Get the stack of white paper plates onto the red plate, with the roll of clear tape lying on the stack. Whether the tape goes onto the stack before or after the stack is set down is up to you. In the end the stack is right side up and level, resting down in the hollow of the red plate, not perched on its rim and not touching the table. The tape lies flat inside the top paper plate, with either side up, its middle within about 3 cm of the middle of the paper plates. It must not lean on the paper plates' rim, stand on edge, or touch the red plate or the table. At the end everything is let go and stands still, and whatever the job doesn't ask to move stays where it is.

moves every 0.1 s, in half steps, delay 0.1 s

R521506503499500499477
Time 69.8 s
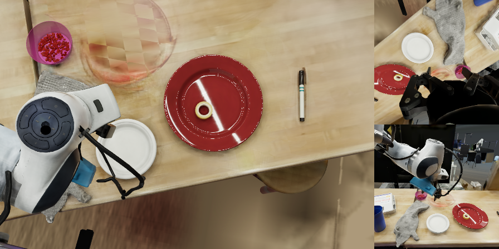C580 R451703289486597521408479534095e424605167

R544512508496502496477
R571520514493502496480
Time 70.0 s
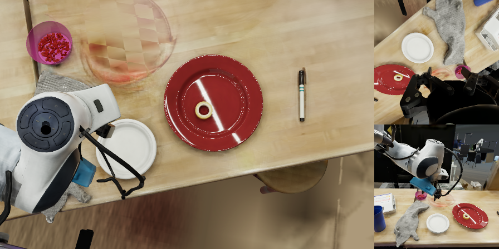C580 R451704289486597520409479535081e424605168

R596524521491502495490
R604526523490500493500
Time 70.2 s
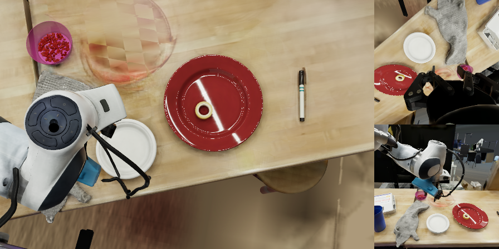C580 R456705289486597519409480537072e425604171

R610526526488500492500
R610526526488500492500
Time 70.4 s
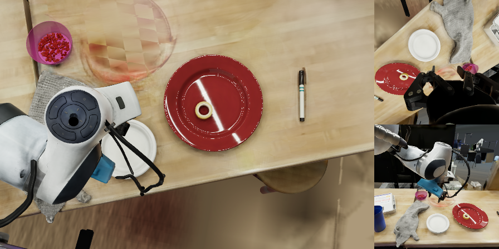C580 R463707291488598517409482538071e427604176

R608526524488498492500
R607526523487498491500
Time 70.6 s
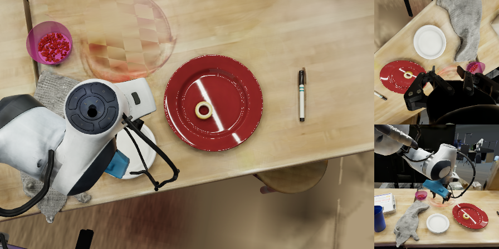C580 R470709293490598516409484539071e428604181

R608526522486498492500
R607524520486498492500
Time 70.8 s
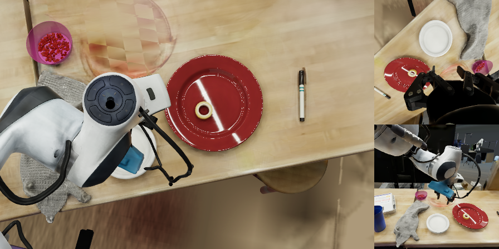C580 R477711294492599514409487540071e430604187

R607524520487498493500
R610524520487500493500
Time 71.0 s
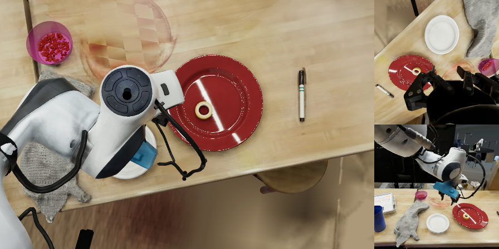C580 R484713296494599511409489540071e432605192

R608524519484500493500
R608524519484498493500
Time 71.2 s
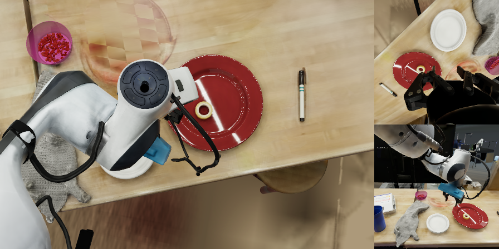C580 R491715297495599509409492542071e435606197

R607524520484498493500
R607524520487498493500
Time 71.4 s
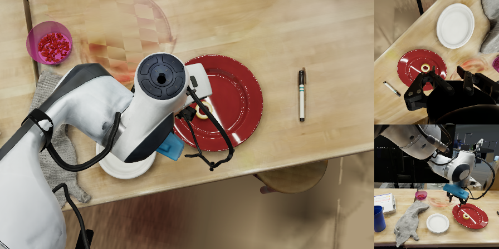C580 R498717298497600506410494542071e437608203

R604530520487498493500
R594534516488498495500
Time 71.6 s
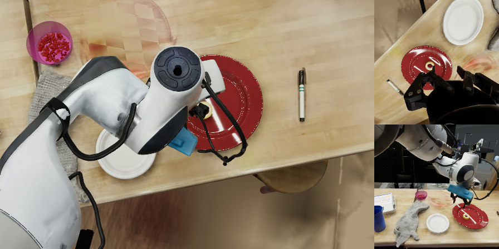C580 R505719300498600504410496543071e439610208

R583534514490498496500
R568528512491498497500
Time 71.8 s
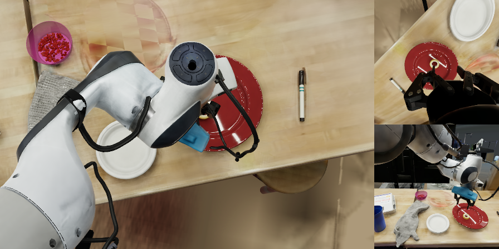C580 R511722301499600503410498543071e442613212

R553518508493498499500
R537516507
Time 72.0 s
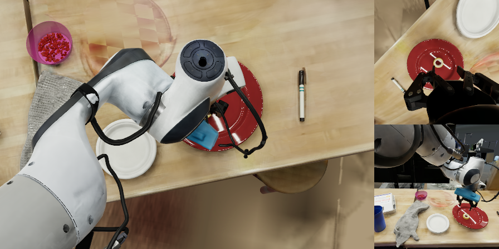C580 R515725301500600501410500543071e444615215

R526516505
R518516501
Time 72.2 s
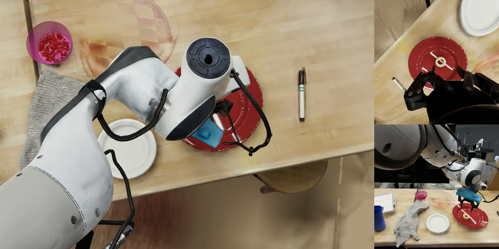C580 R517727302501600500410500543071e445616217

R516516501
R516514501
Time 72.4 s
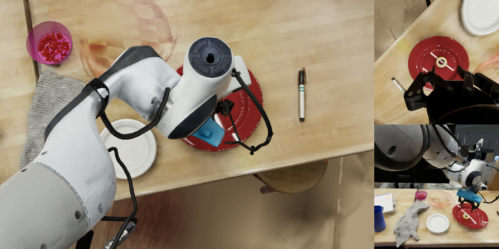C580 R517728302500600499410501543071e445617218

R516514504
R516514504
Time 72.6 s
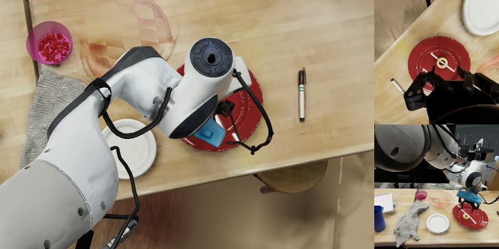C580 R518730301500600498410501543071e445617219

R514512505
R513506507
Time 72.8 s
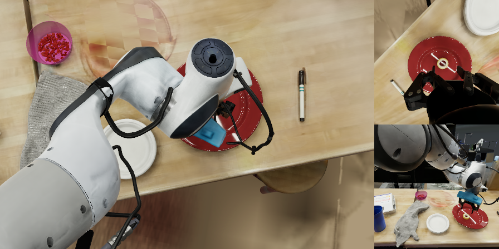C580 R518731301500600498410501543071e446618220

R512502508
R510498510
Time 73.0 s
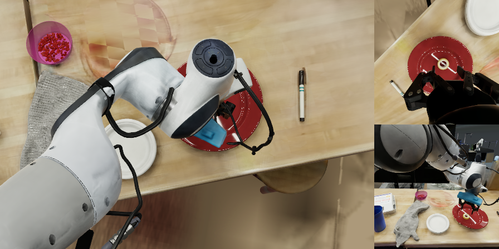C580 R518731301500600497410501543071e446618220

R510496510
R509496508
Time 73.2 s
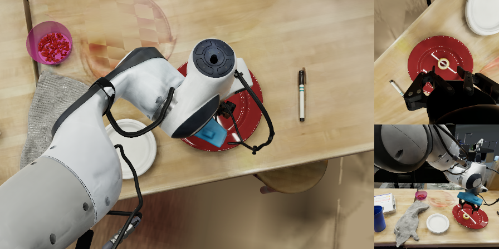C580 R519731301500600498410501543071e446618220

R506498505
hold
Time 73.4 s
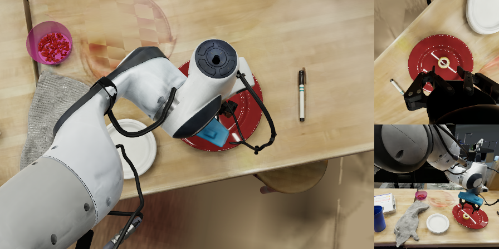C580 R519731302500600499409500542071e446618220

hold
hold
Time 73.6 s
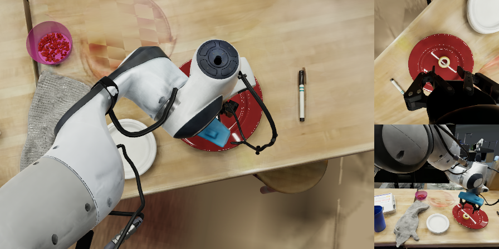C580 R520731302500600499409500542071e447618220

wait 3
R497514500
R497530497
R497544497
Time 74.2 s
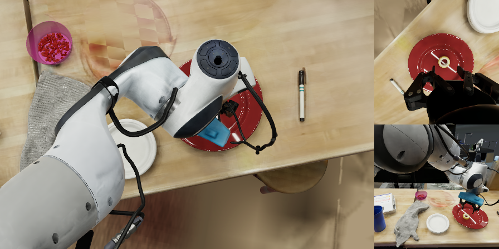C580 R520732302500600500409500542071e447619221

R496550493
R495546490
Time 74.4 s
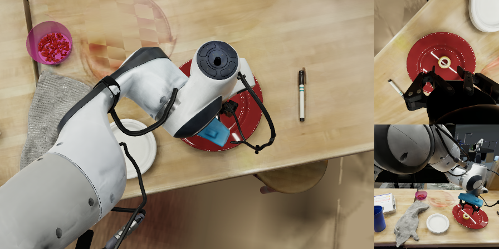C580 R520735303500600499409500542071e447620222

R495538490
R495524490
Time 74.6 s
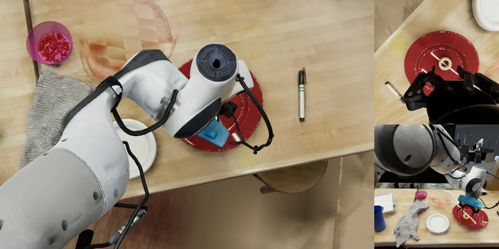C580 R520739303500600499409501542071e448621224

R494518492
R493516490
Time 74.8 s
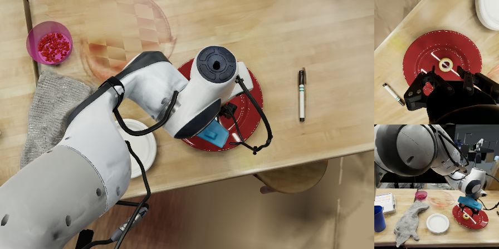C580 R520740302500600499409501542071e448622224

R493518490
R491520489
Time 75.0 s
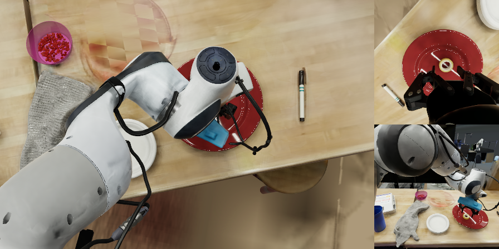C580 R520741302500600499409501542071e448622225

R492522488
R493516490
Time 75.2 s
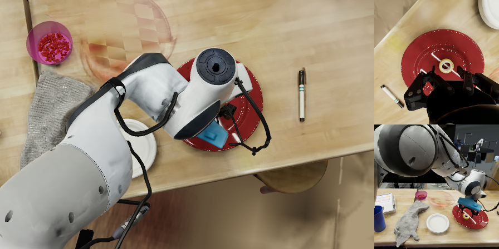C580 R520743302500600499409501542071e449622225

R493510490
R494504492
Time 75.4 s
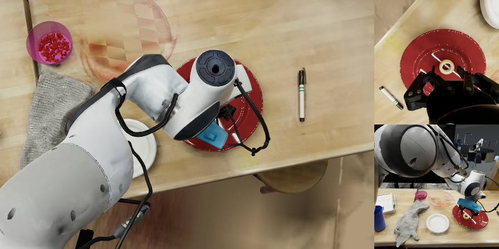C580 R520744302500600499409501542071e449622225

R494502492
R493502490
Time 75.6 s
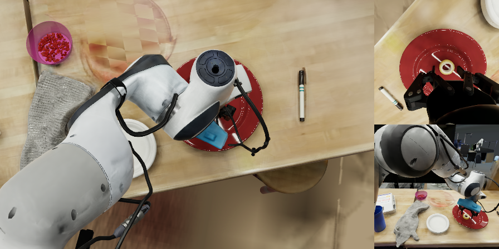C580 R520744302500600499409501542071e449623225

R493502490
R494500492
R493498493
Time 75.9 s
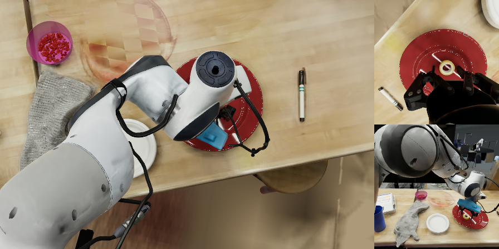C580 R520744302500600499409501542071e449623225

R494494495
R496494496
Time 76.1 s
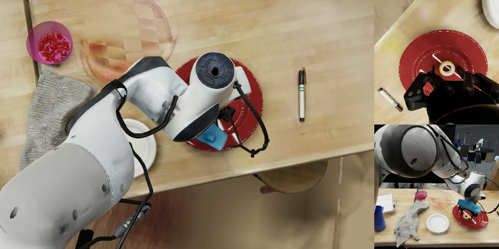C580 R520745301500600499409500542071e449622225

R496492496
R497494497
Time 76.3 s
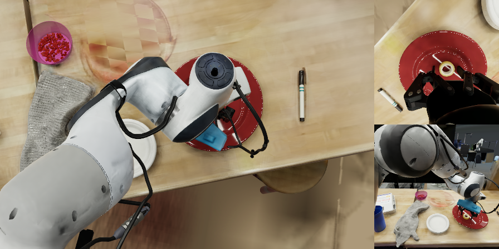C580 R519744301500600499409500542071e449622225

R499496499
hold
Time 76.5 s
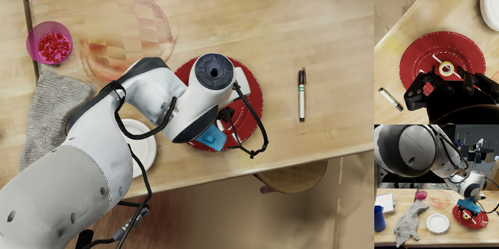C580 R519744301500600500409500542071e449622224

hold
hold
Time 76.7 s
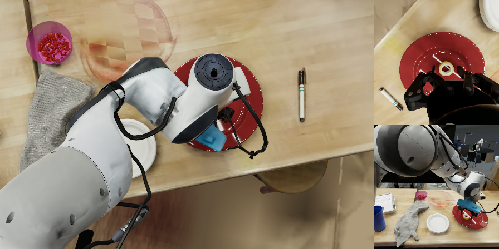C580 R519744301500600500409500542071e448622224

hold
R501502501500498500460
R501502501500498500460
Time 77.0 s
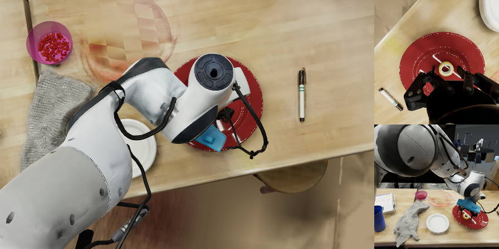C580 R519744301500600500409500542068e448622224

R501502501500498500460
R501502501500500500460
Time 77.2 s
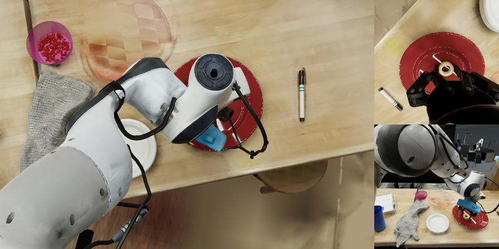C580 R519744301500600500409500542047e449622224

R501502501500500500460
R501502501500500500460
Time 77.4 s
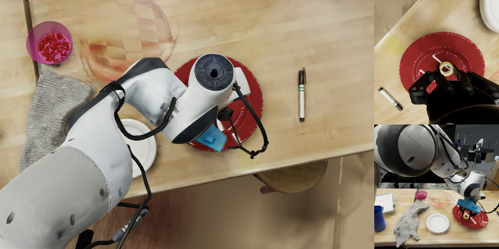C580 R519744301500600500409500542045e449621224

R501502501500500500460
R501502501500500500460
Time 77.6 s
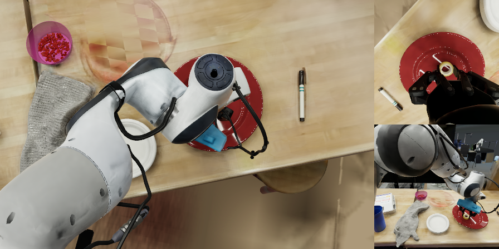C580 R519744301500600500409500542045e449621224

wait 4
R500480500
R497456500
R473430485
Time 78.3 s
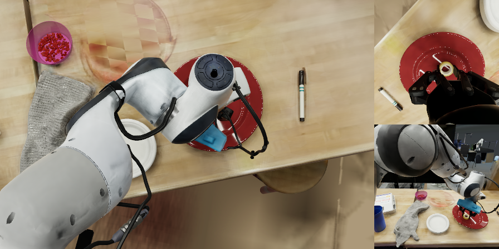C580 R519743301500600500409500542045e448621224

R445408471
R416418452
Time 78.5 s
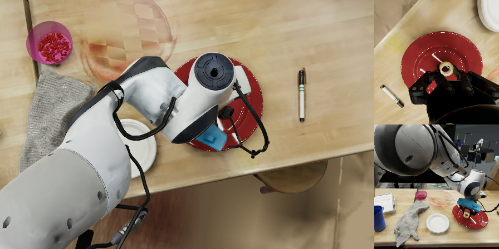C580 R518739302500600502409499541045e447619221

R397438437
R393462427493502499490
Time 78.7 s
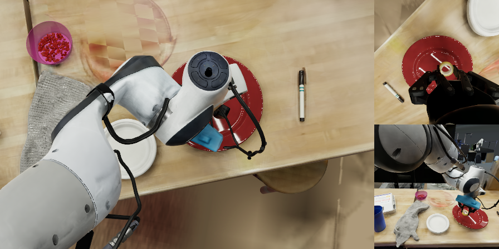C580 R513733300499600503409498541045e444616217

R393478425493502499490
R397486426494502497490
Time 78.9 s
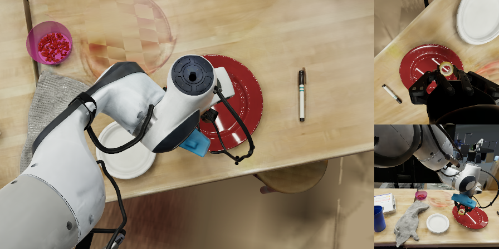C580 R505732296498600501408498540045e441612212

R403490431496502496490
R406490434497504494490
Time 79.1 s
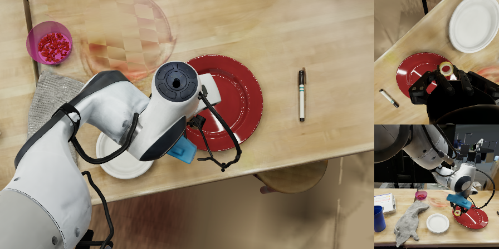C580 R498732292498600500408498540045e439610207

R404488436498504496490
R406488437500504494490
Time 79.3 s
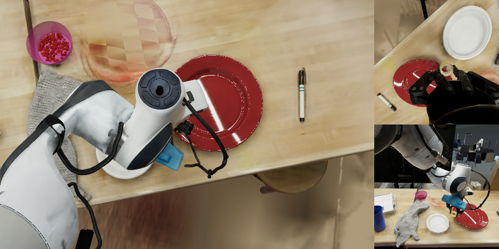C580 R491732288498600499408498540045e436608202

R410490438
R417492442500502494490
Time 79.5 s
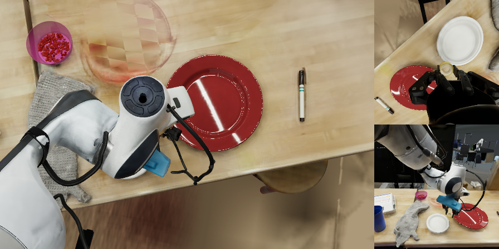C580 R485732285498600499408498540045e434606197

R427494449
R440494455
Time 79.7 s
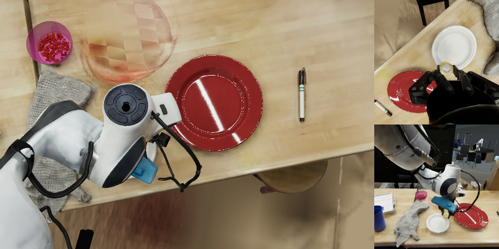C580 R479732281498600499408498540045e432605193

R456494465500504494490
R468500473500504494490
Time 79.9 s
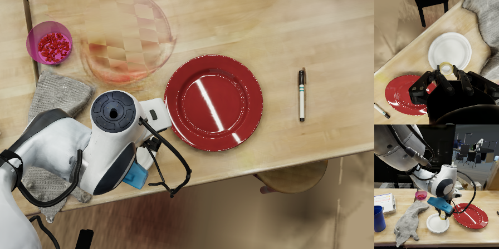C580 R475732279497600499408498540045e431605190

R477506478500504494490
R481510482500504494490
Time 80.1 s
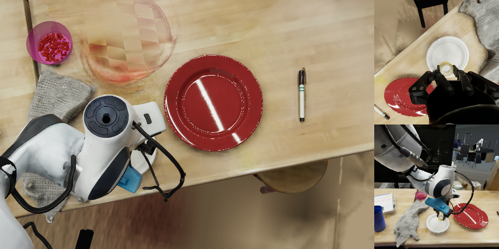C580 R473733278498600500408498540045e430604189

R484510485500504494490
R485510486
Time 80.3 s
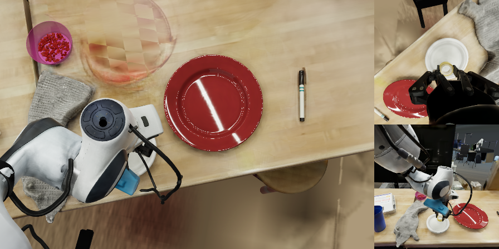C580 R472734277498600500409498540045e430604188

R487508488
R487508488
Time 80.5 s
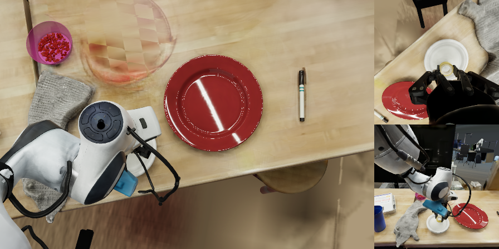C580 R471736276498600500409498540045e430604188

R490502490
R493498493
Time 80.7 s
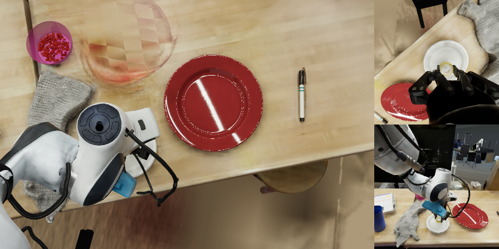C580 R471737276498600500409498541045e430604188

R494496495
R497494494
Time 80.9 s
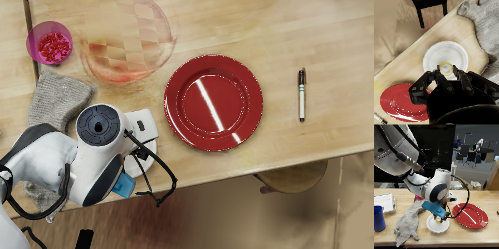C580 R470737276498600500409498541045e430604188

R497494494
R497494494
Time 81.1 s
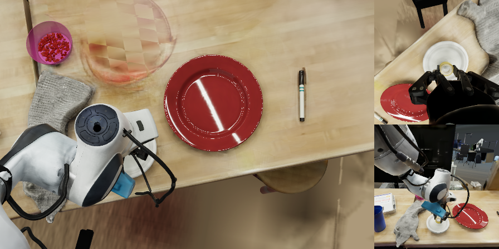C580 R470737276499600500409499541045e430604188

R498494496
R501496496
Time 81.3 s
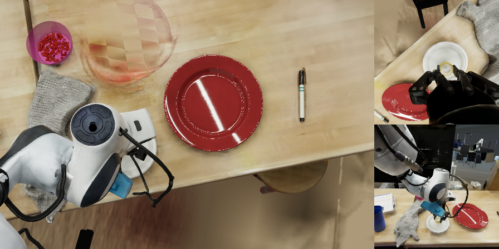C580 R470736275500600500409500541045e430604187

R503498497
R504500498
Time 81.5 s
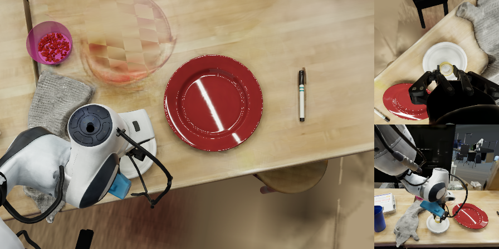C580 R470736275500600500409500542045e430604186

hold
hold
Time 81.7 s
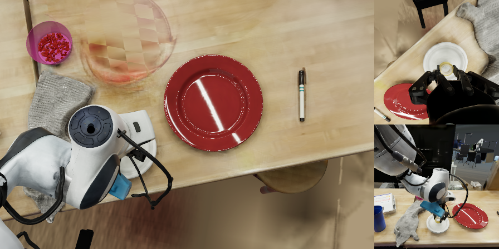C580 R470736275500600500409500542045e430604186

hold
hold
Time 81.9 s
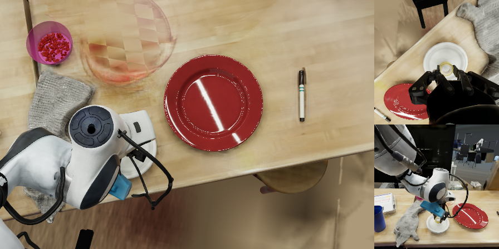C580 R470736275500600500409500542045e430604186

R501508501
R501514501
R501516501
R501520501
R503524503
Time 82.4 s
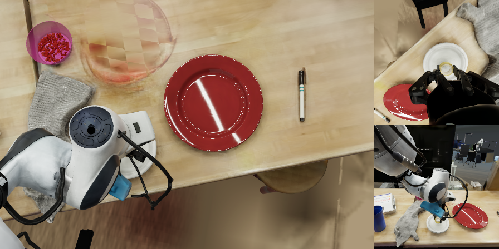C580 R470737275500600500409500542045e430604187

R503522503
R502524504
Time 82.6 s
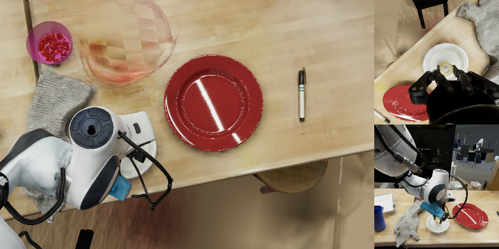C580 R470738274500600500409500542045e430604187

R502524504
R502522504
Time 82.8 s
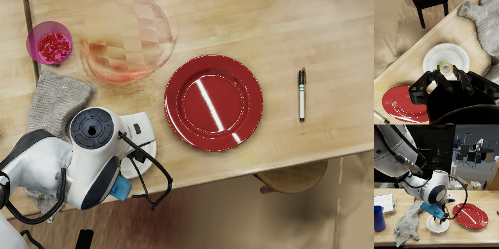C580 R470739274500600500409500542045e430604188

R502524504
R502524504
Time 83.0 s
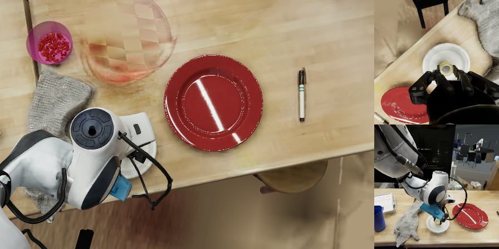C580 R470740274500600500409501542045e430605189

R502522504
R502524504
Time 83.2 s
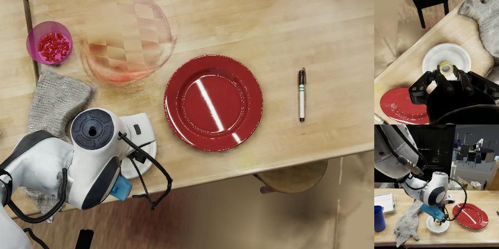C580 R470741274501600499409501542045e431605190

R502526504
R502522504
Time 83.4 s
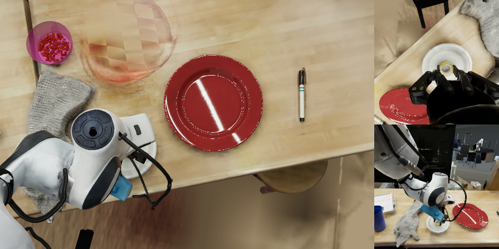C580 R470742274501600499409501542045e431605190

R500500500
hold
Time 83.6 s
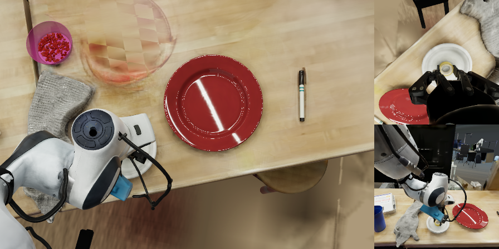C580 R470742274501600500409501542045e431605190

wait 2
R500500500500500500514
R500500500500500500514
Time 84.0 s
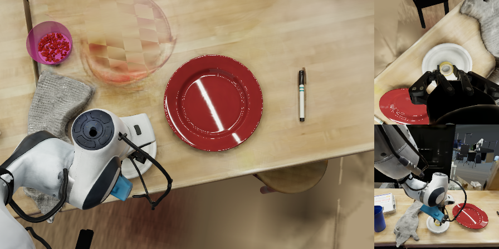C580 R470742274501600500409501542045e431605190

R500500500500500500514
R500500500500500500507
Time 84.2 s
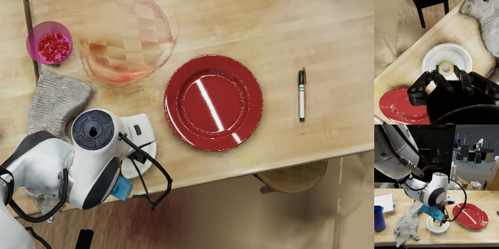C580 R470742274501600500409501542059e431605190

hold
hold
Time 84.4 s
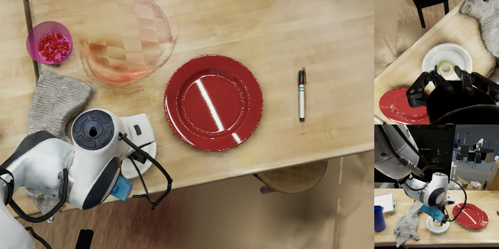C580 R470742274501600500409501542059e431605190

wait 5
R500480500
R501460499
R511444494506500514500
R522434488511500526500
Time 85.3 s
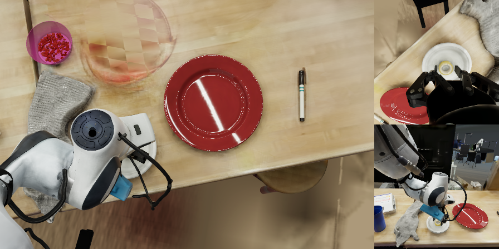C580 R470739275500600501409500542059e430604188

R540442480516500539500
R553456475517498543500
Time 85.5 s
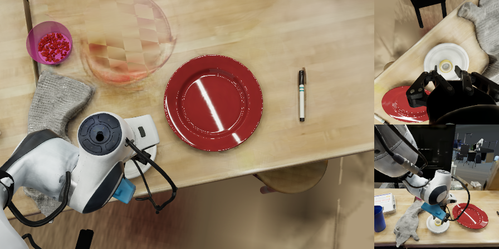C580 R472735273492600504410491542059e431604185

R558472472519498545500
R559484475519498545500
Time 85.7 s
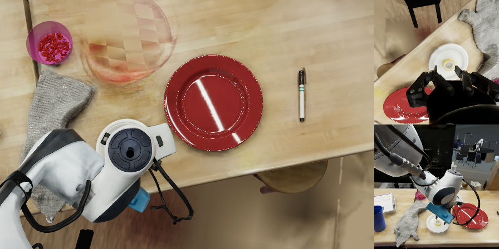C580 R476733270481598509412479542059e432604183

R542492487514496532500
R541498494511496529500
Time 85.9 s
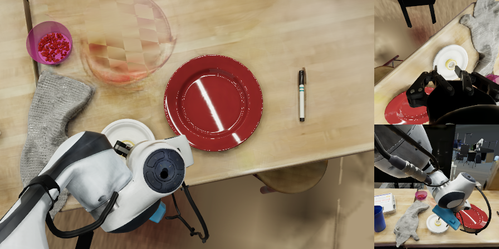C580 R480731268472595515414468541059e434604182

R537500499509496525500
R538502500508496527500
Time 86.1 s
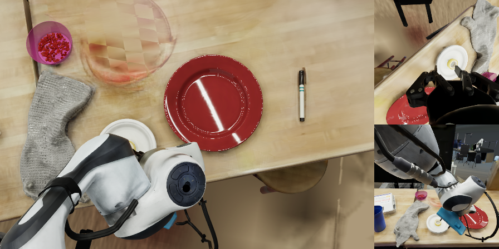C580 R482731267466593517416462539059e435605184

R537502502508498521500
R534504502505498518500
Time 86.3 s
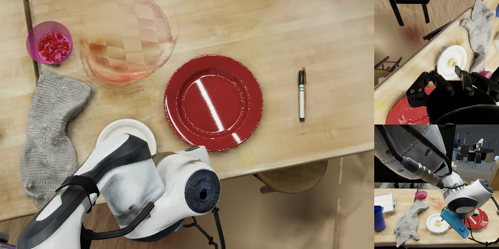C580 R484731266461590519418457538059e437605186

R527506503505498515500
R524506503505496515500
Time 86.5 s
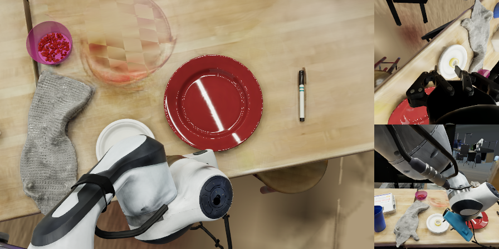C580 R486732265459589520420454538059e438605189

R524508503505498515500
R526508502505498515500
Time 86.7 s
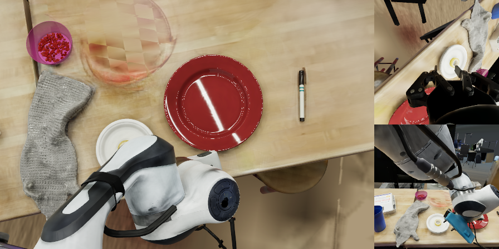C580 R487732265456587521421451537059e439606191

R527508503506498514500
R523504505505498510500
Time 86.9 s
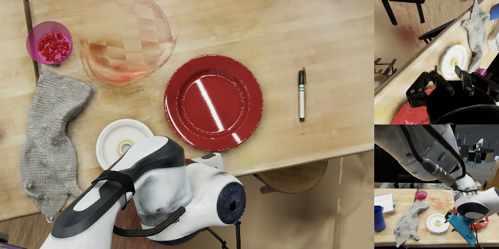C580 R488733264453586522422448536059e440606193

R517502508502498507500
R510500510500498506500
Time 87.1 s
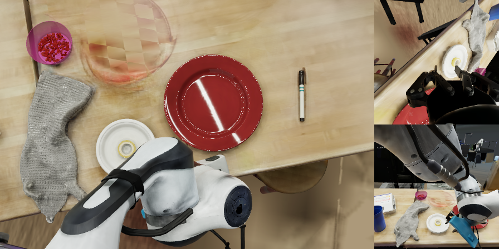C580 R489734264453585522423448536059e440607194

R507498510
R507496510
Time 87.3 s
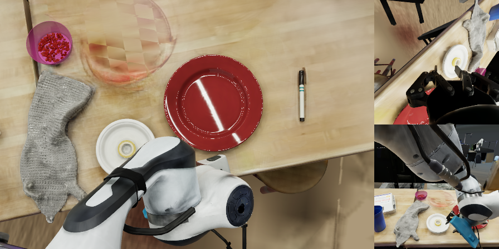C580 R489734264452585522423448536059e441607195

R506496508
R507498507
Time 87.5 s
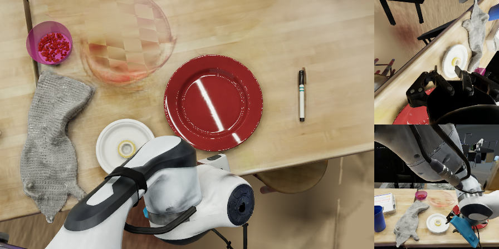C580 R489733265451585522423447536059e441607196

R507500504
R504502501
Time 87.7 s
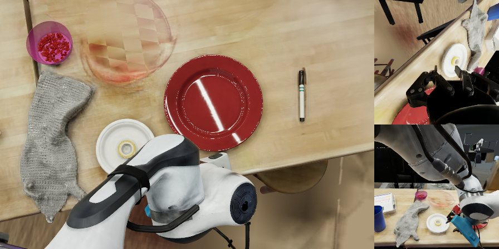C580 R490733265451584522424446535059e441607197

hold
hold
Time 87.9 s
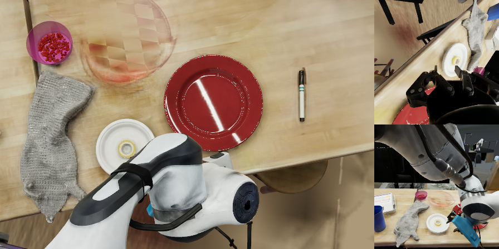C580 R490734265450584522424446535059e442608197

hold
hold
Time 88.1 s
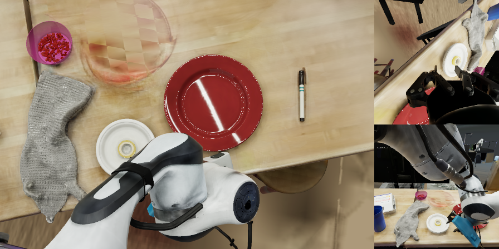C580 R490733265450584522424446535059e442608197

hold
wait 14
R489514500500500500473
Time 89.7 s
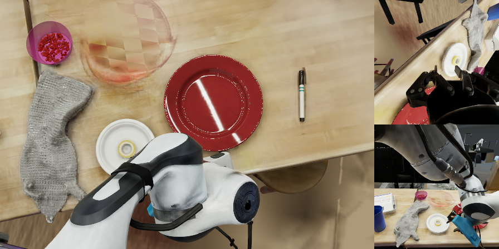C580 R490733265450584522424446535059e442608197

R482526505503500500473
R479532508503502500477
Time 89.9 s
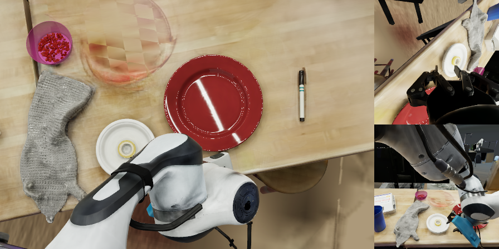C580 R489734265450583522424445535045e442608197

R485530510501500499487
R489532512
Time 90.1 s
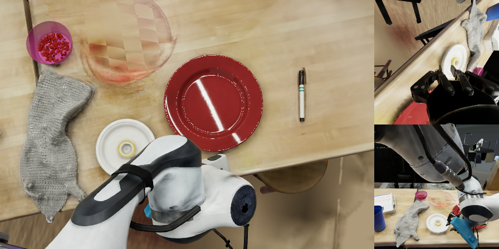C580 R487735265448582523426443535032e442608197

R492532514500500494500
R493534516500500494500
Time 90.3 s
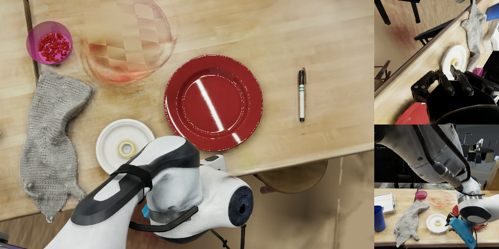C580 R486736265448582524426443535031e442608197

R495536514498500493500
R496536513498498493500
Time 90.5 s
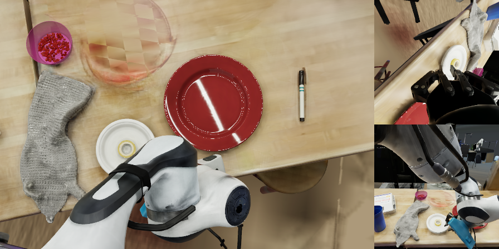C580 R485737266448582524426443536031e441608198

R498536514498498493500
R499534513500498494500
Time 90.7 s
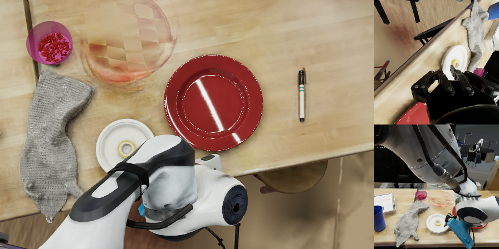C580 R484738266448582524426443535031e441608198

R502528513500498494500
R505524510498498493500
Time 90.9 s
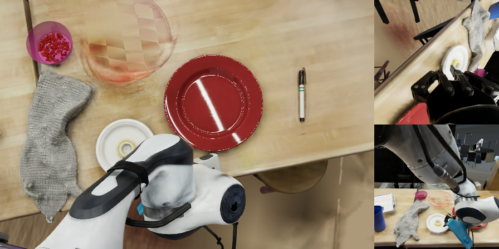C580 R484739266448582524426443535031e442608199

R507522510498500493500
R507520510498500493500
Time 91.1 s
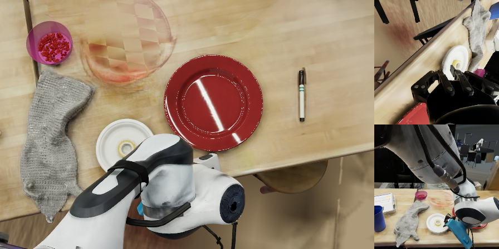C580 R484740266449582524426443535031e442608199

R507520510498500493500
R503516508
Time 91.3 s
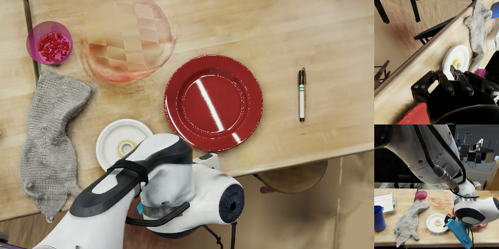C580 R484740267450583524425444535031e442608200

R503512506
R503506503
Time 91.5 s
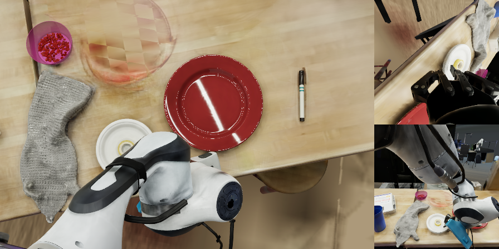C580 R484742267451584523424446536031e442608200

hold
hold
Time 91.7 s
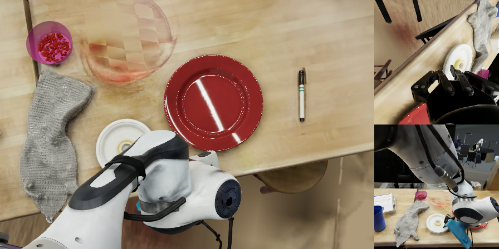C580 R484742267451584523424446536031e442609201

R501496501
R501496501
R501496501
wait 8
R499498499500500503469
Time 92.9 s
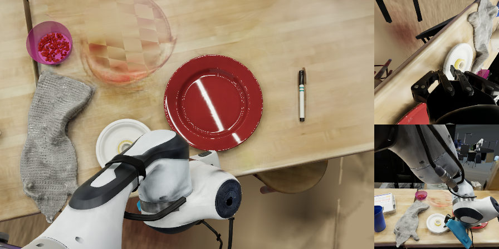C580 R484742268451584523424446536031e442609201

R499498499500500503469
R500498497500500503473
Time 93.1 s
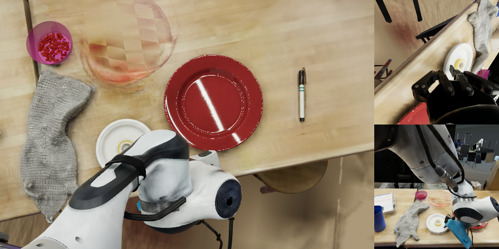C580 R484742268451584523424446536021e442609201

R500500497500498503480
R500500497500498503480
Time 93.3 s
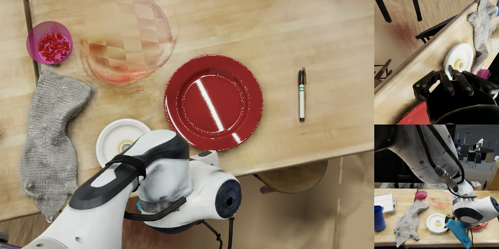C580 R485742268451584523424446536021e442609201

R500500497500498503480
hold
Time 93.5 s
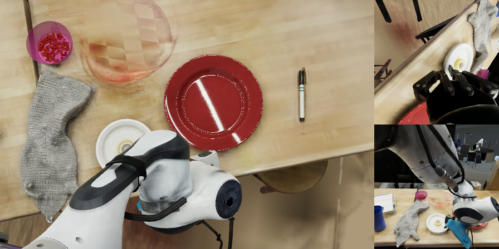C580 R484742267451584523424445535021e442609201

hold
hold
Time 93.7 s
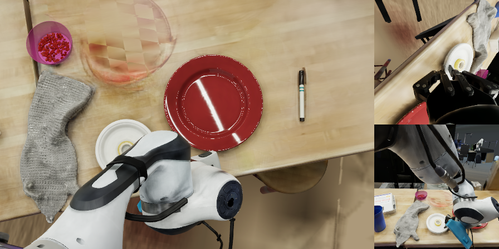C580 R484742267450584523424445535021e442609201

hold
hold
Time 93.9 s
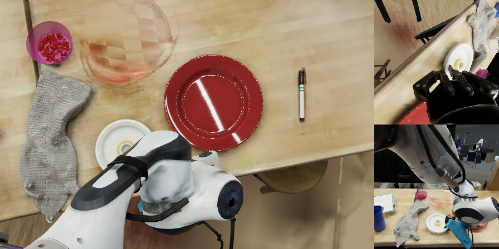C580 R484742267450583523424445535021e442609201

hold
hold
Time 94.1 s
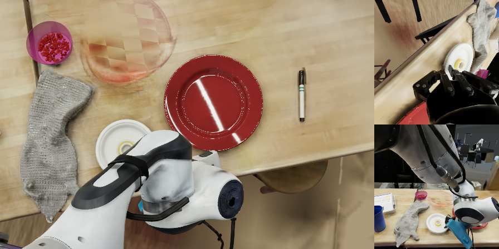C580 R485742267450584523424445535021e442609201

hold
hold
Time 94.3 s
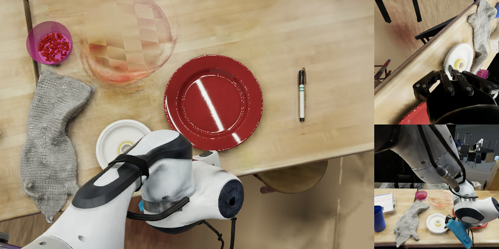C580 R485742267450584523424445535021e442609202

hold
R499480501
R499460501
R516428509
R530402517
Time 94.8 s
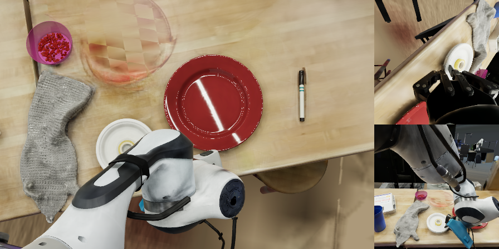C580 R485740268449583524424444534021e442609201

R555412526
R569432531
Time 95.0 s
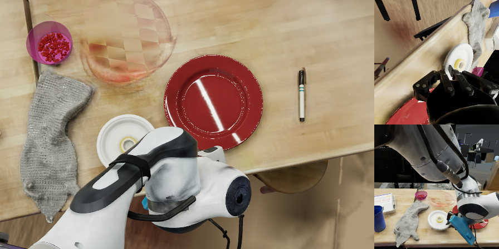C580 R488732271449582525424443533021e442608199

R578460534494502497490
R582488535491502497490
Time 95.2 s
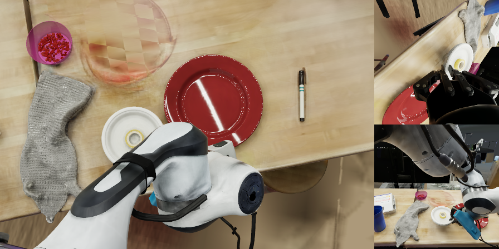C580 R494727274450582527424443532021e443609200

R586504542489502498490
R588512549490502499490
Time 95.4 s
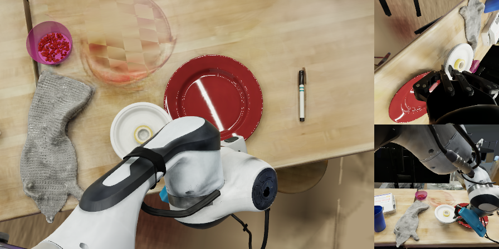C580 R499726276451583526424444533021e445610204

R590514556492502500490
R591512558493502502490
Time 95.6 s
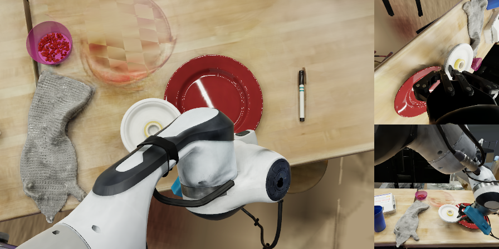C580 R505726280451583525424445534021e447613209

R591510558
R593508559
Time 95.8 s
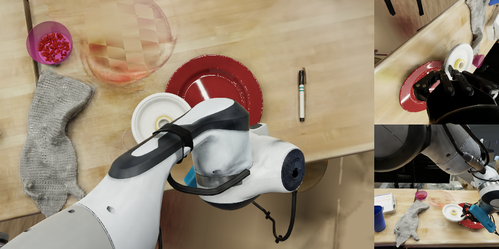C580 R512726283451583525424445535021e451617215

R593508562
R590508562
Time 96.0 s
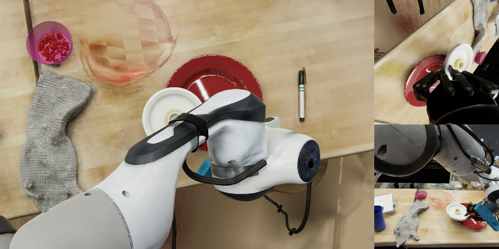C580 R518727287451583524424445535021e455621219

R588510561
R580510555
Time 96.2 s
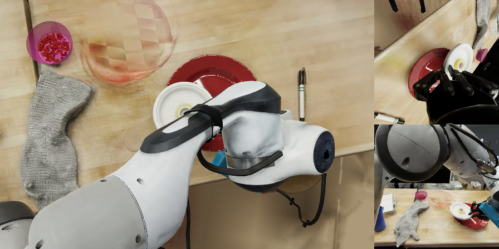C580 R524727290451583524424445534021e459626223

R570510551
R560508545
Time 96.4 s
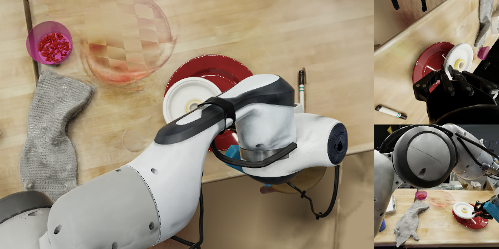C580 R530728293451584524423445533021e463630226

R547506538
R536510531496504502490
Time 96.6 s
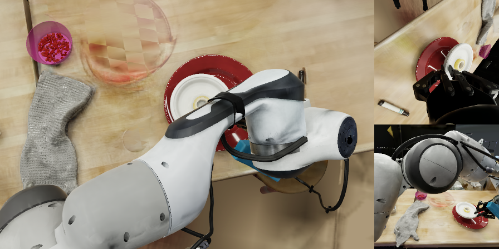C580 R533728295450584524423445533021e466634228

R526512527496504502490
R521512522497506503490
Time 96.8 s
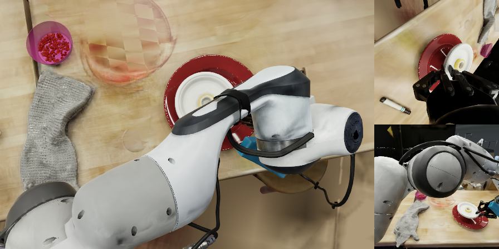C580 R535730297450584523423445533021e468637229

R516512521497506503490
R515512519497506503490
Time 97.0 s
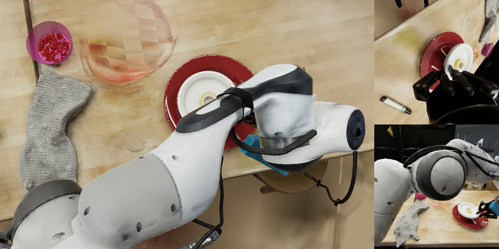C580 R536731298450584523423445533021e469639229

R513510518497506503490
R513510518497506503490
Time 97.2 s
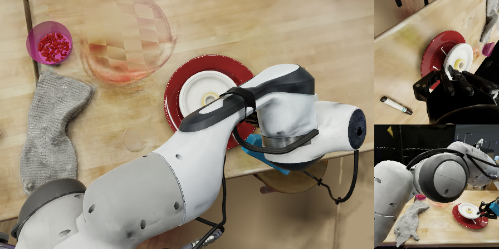C580 R537732298450583523423445533021e470640230

R510504515499506501490
R508500512497506500490
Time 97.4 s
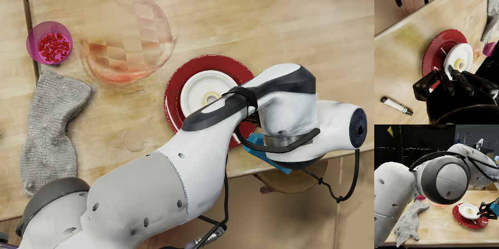C580 R538733299450583523423445533021e471642230

R503496511497506500490
R500494511499506501490
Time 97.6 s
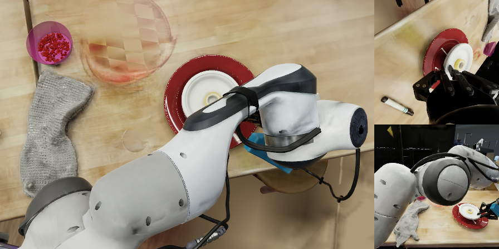C580 R539733299450584523423445533021e471642230

R499494510497506503490
R500496508497506503490
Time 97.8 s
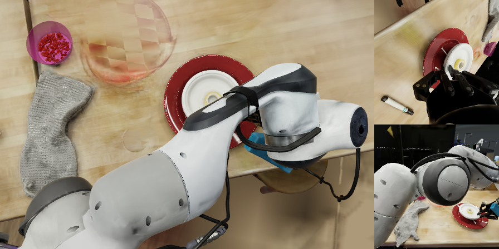C580 R539733299450583523423445533021e471642230

R502496507499506501490
R502498504
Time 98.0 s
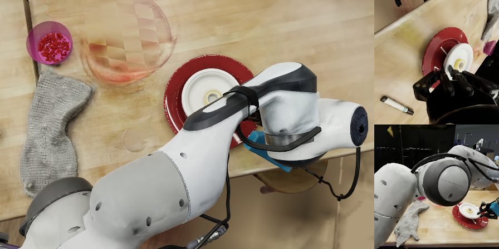C580 R538733300450583523424445534021e471642230

hold
hold
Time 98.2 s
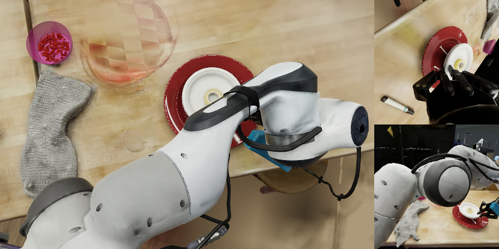C580 R539733300450583524425444535021e472642230

hold
hold
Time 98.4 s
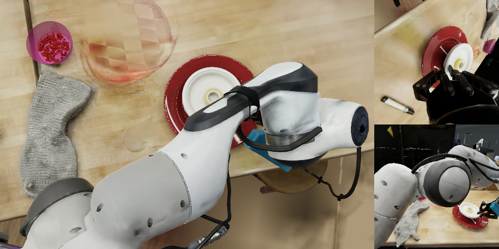C580 R539733300450583524425444535021e472642230

R500506497
R501512496
R501514496
R501518493
R501522493
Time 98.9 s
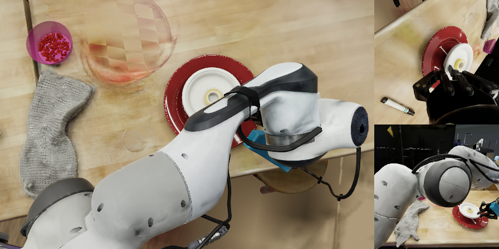C580 R539733300449583524425444536021e472643230

R501520493
R501522496
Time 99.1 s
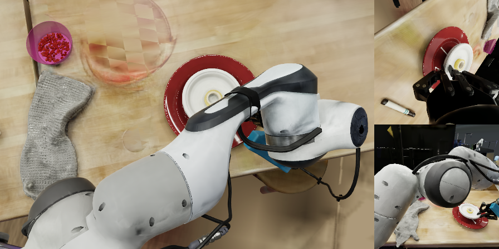C580 R539735299449583523425444536021e472643230

R501524496
R501522496500498497490
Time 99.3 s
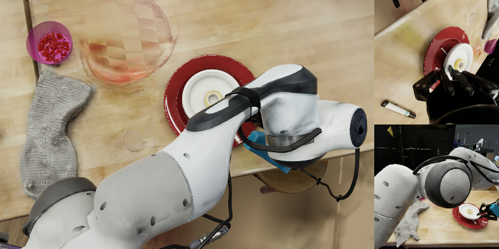C580 R539736299449583523426444536021e472644230

R501524496
R501524496
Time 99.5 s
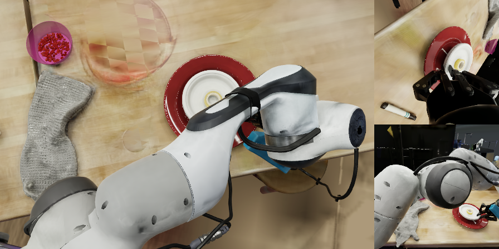C580 R538737299449583523426444537021e473644231

R503522494
R504522496
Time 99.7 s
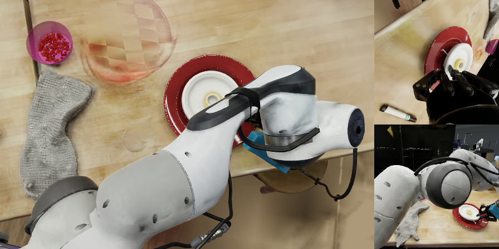C580 R538738299449583522426444537021e473644231

R504524496
R503522497
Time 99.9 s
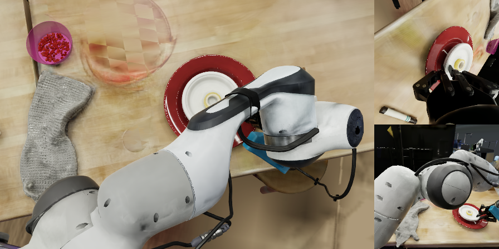C580 R538739299449583522426444537021e473645231

R503524497
R503524497
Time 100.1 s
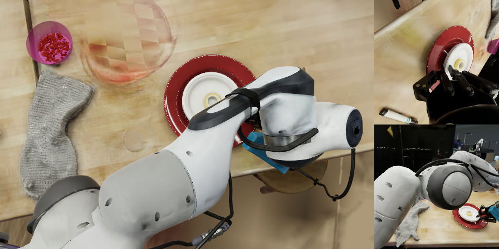C580 R538740299449583522426444537021e473645231

R503522497504496496490
R501516496504496496490
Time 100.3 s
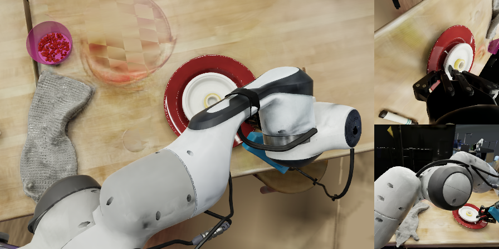C580 R538741299449583522426444537021e473646231

R501514496
R501514496
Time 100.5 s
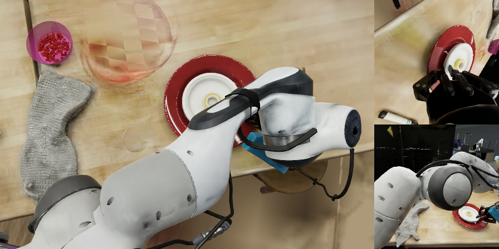C580 R538741299449583522426444537021e473646231

R501514496
R501514496
R500500500500500500490
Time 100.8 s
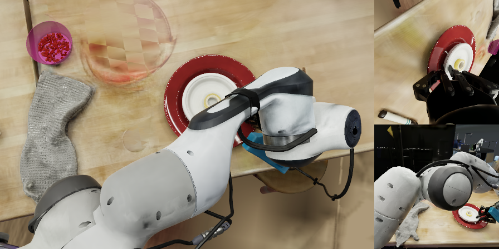C580 R539741299449583522425444536021e473646231

R500500500500500500490
hold
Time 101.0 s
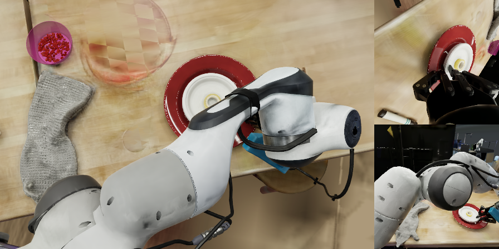C580 R539741299449583522425444536021e473646231

hold
R500498500500500500514
R501494499500500500508
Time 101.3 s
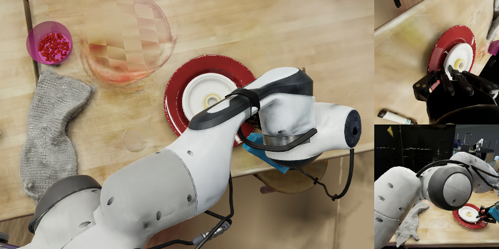C580 R539741299449583522425444536021e473646231

R506480497500500500508
R511468494
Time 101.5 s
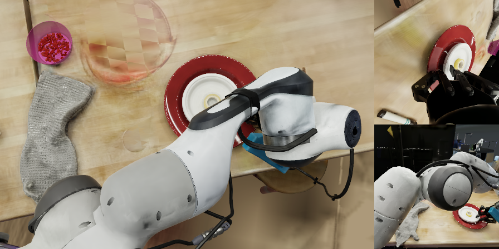C580 R539741299449583523425444535028e473646231

R518442489
R521416487
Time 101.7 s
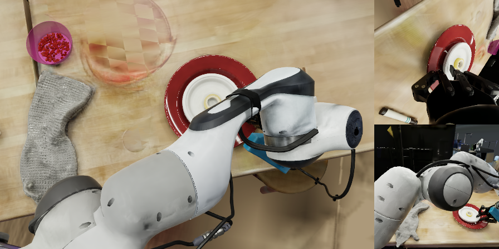C580 R540740299450583523425444535028e474646231

R522394482
R523382478
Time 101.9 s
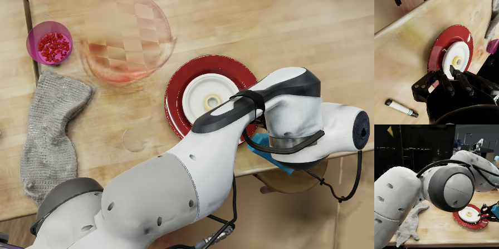C580 R542734299450583525425444534028e475645229

R519390477493500502500
R516404477493500502500
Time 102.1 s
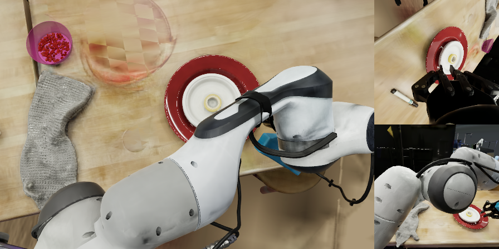C580 R545725298450583526425444534028e475644227

R506438481493498502500
R499466486492498503500
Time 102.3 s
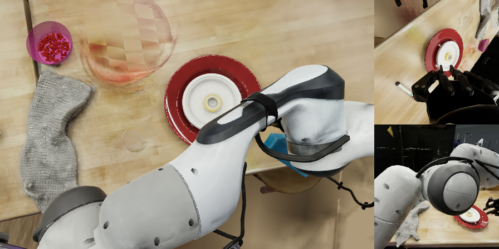C580 R546719297450582526425444534028e476643226

R495484487490498502500
R491492489490498502500
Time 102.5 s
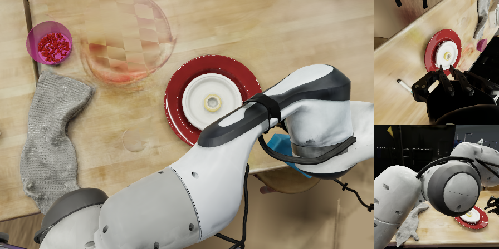C580 R546718297450582526425443534028e476643226

R493494490490498502500
R493494490492498503500
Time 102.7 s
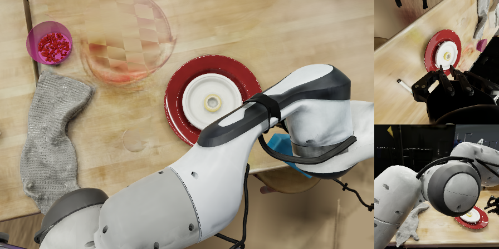C580 R546718297449583525425444535028e476643226

R496496493493498502500
R498498496
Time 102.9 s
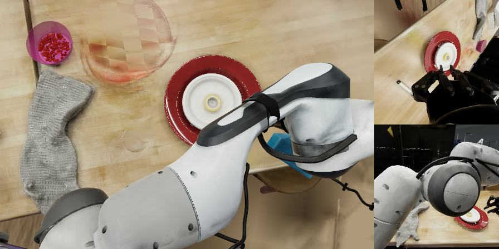C580 R545717296449583523425444535028e476643226

hold
hold
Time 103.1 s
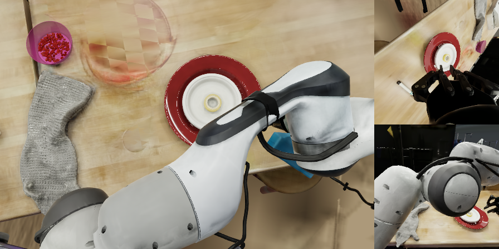C580 R545717296449583522425444536028e476643226

hold
R501502499500500500540
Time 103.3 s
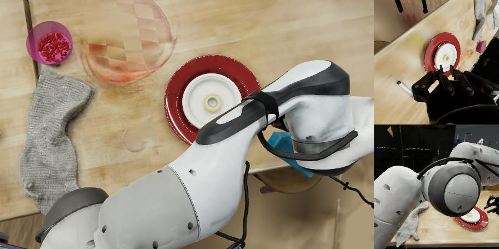C580 R545717296449583522425444536028e477644226

R501500499501500499540
R501498499501500499540
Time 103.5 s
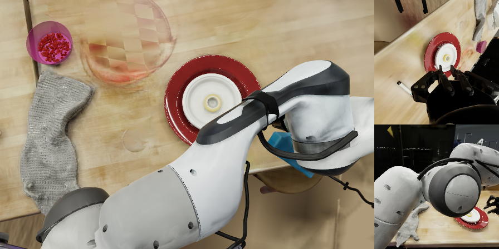C580 R545718296449583522425444536042e477644226

R500498500501500499530
R500498500501500499520
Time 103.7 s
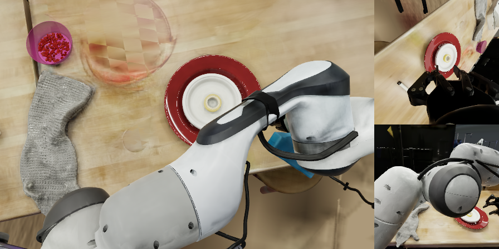C580 R545718296449583522425444536061e477644226

R500498500501500499510
hold
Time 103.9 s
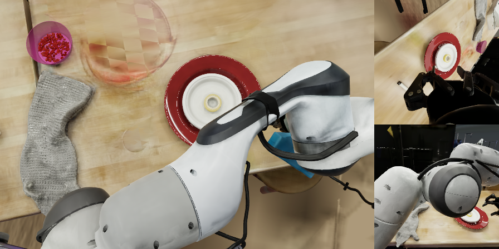C580 R545718296449583522425444536072e477644226

hold
hold
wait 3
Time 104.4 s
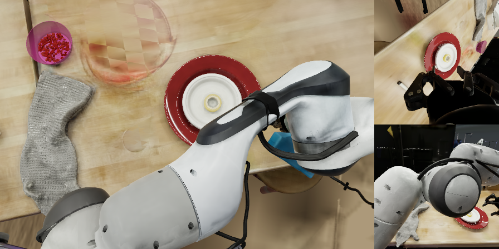C580 R545717296449583522425444536072e477644226

hold
hold
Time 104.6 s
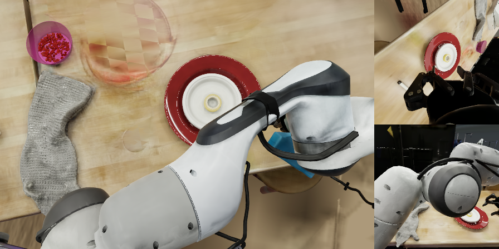C580 R546717296449583522425444536072e477644226

hold
R497502497
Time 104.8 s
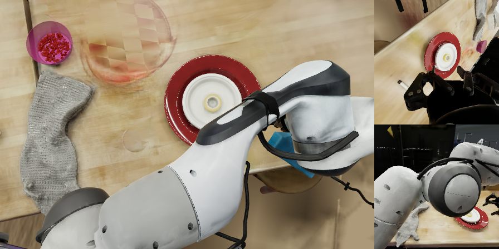C580 R546717296449583522425445536072e477643226

hold
hold
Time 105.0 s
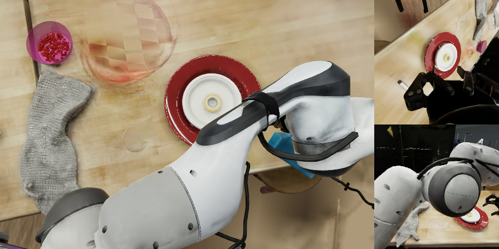C580 R546717296449583522425444536072e477643226

hold
hold
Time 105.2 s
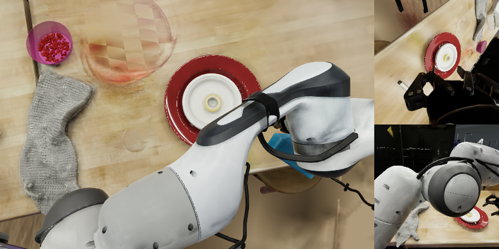C580 R546717296449583522425444536072e476643226

hold
hold
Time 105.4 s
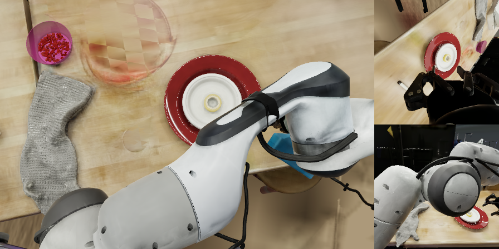C580 R545717296449583522425444536072e476643226

hold
hold
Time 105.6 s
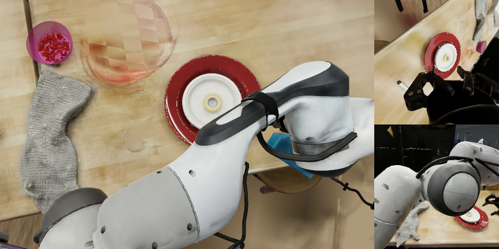C580 R545717296449583522425444536072e476643226

hold
hold
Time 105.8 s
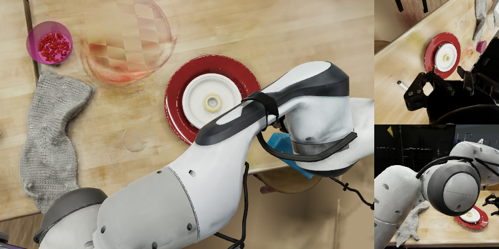C580 R545717296449583522425444536072e476643226

hold
hold
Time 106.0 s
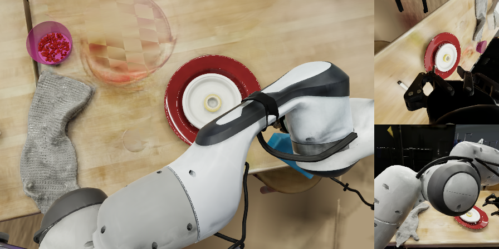C580 R545717296449583522425444536072e476643226

hold
hold
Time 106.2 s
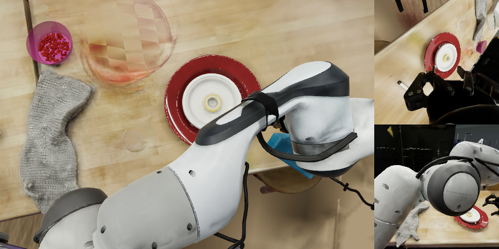C580 R545717296449583522425444536072e476643226

hold
hold
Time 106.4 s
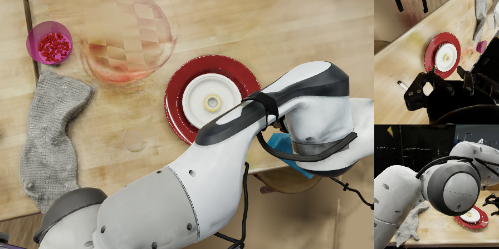C580 R545717296449583522425444536072e476643226

hold
hold
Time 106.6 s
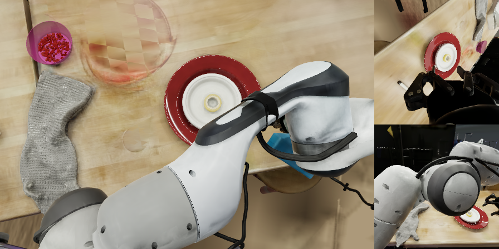C580 R545717296449583522425444536072e476643226

done
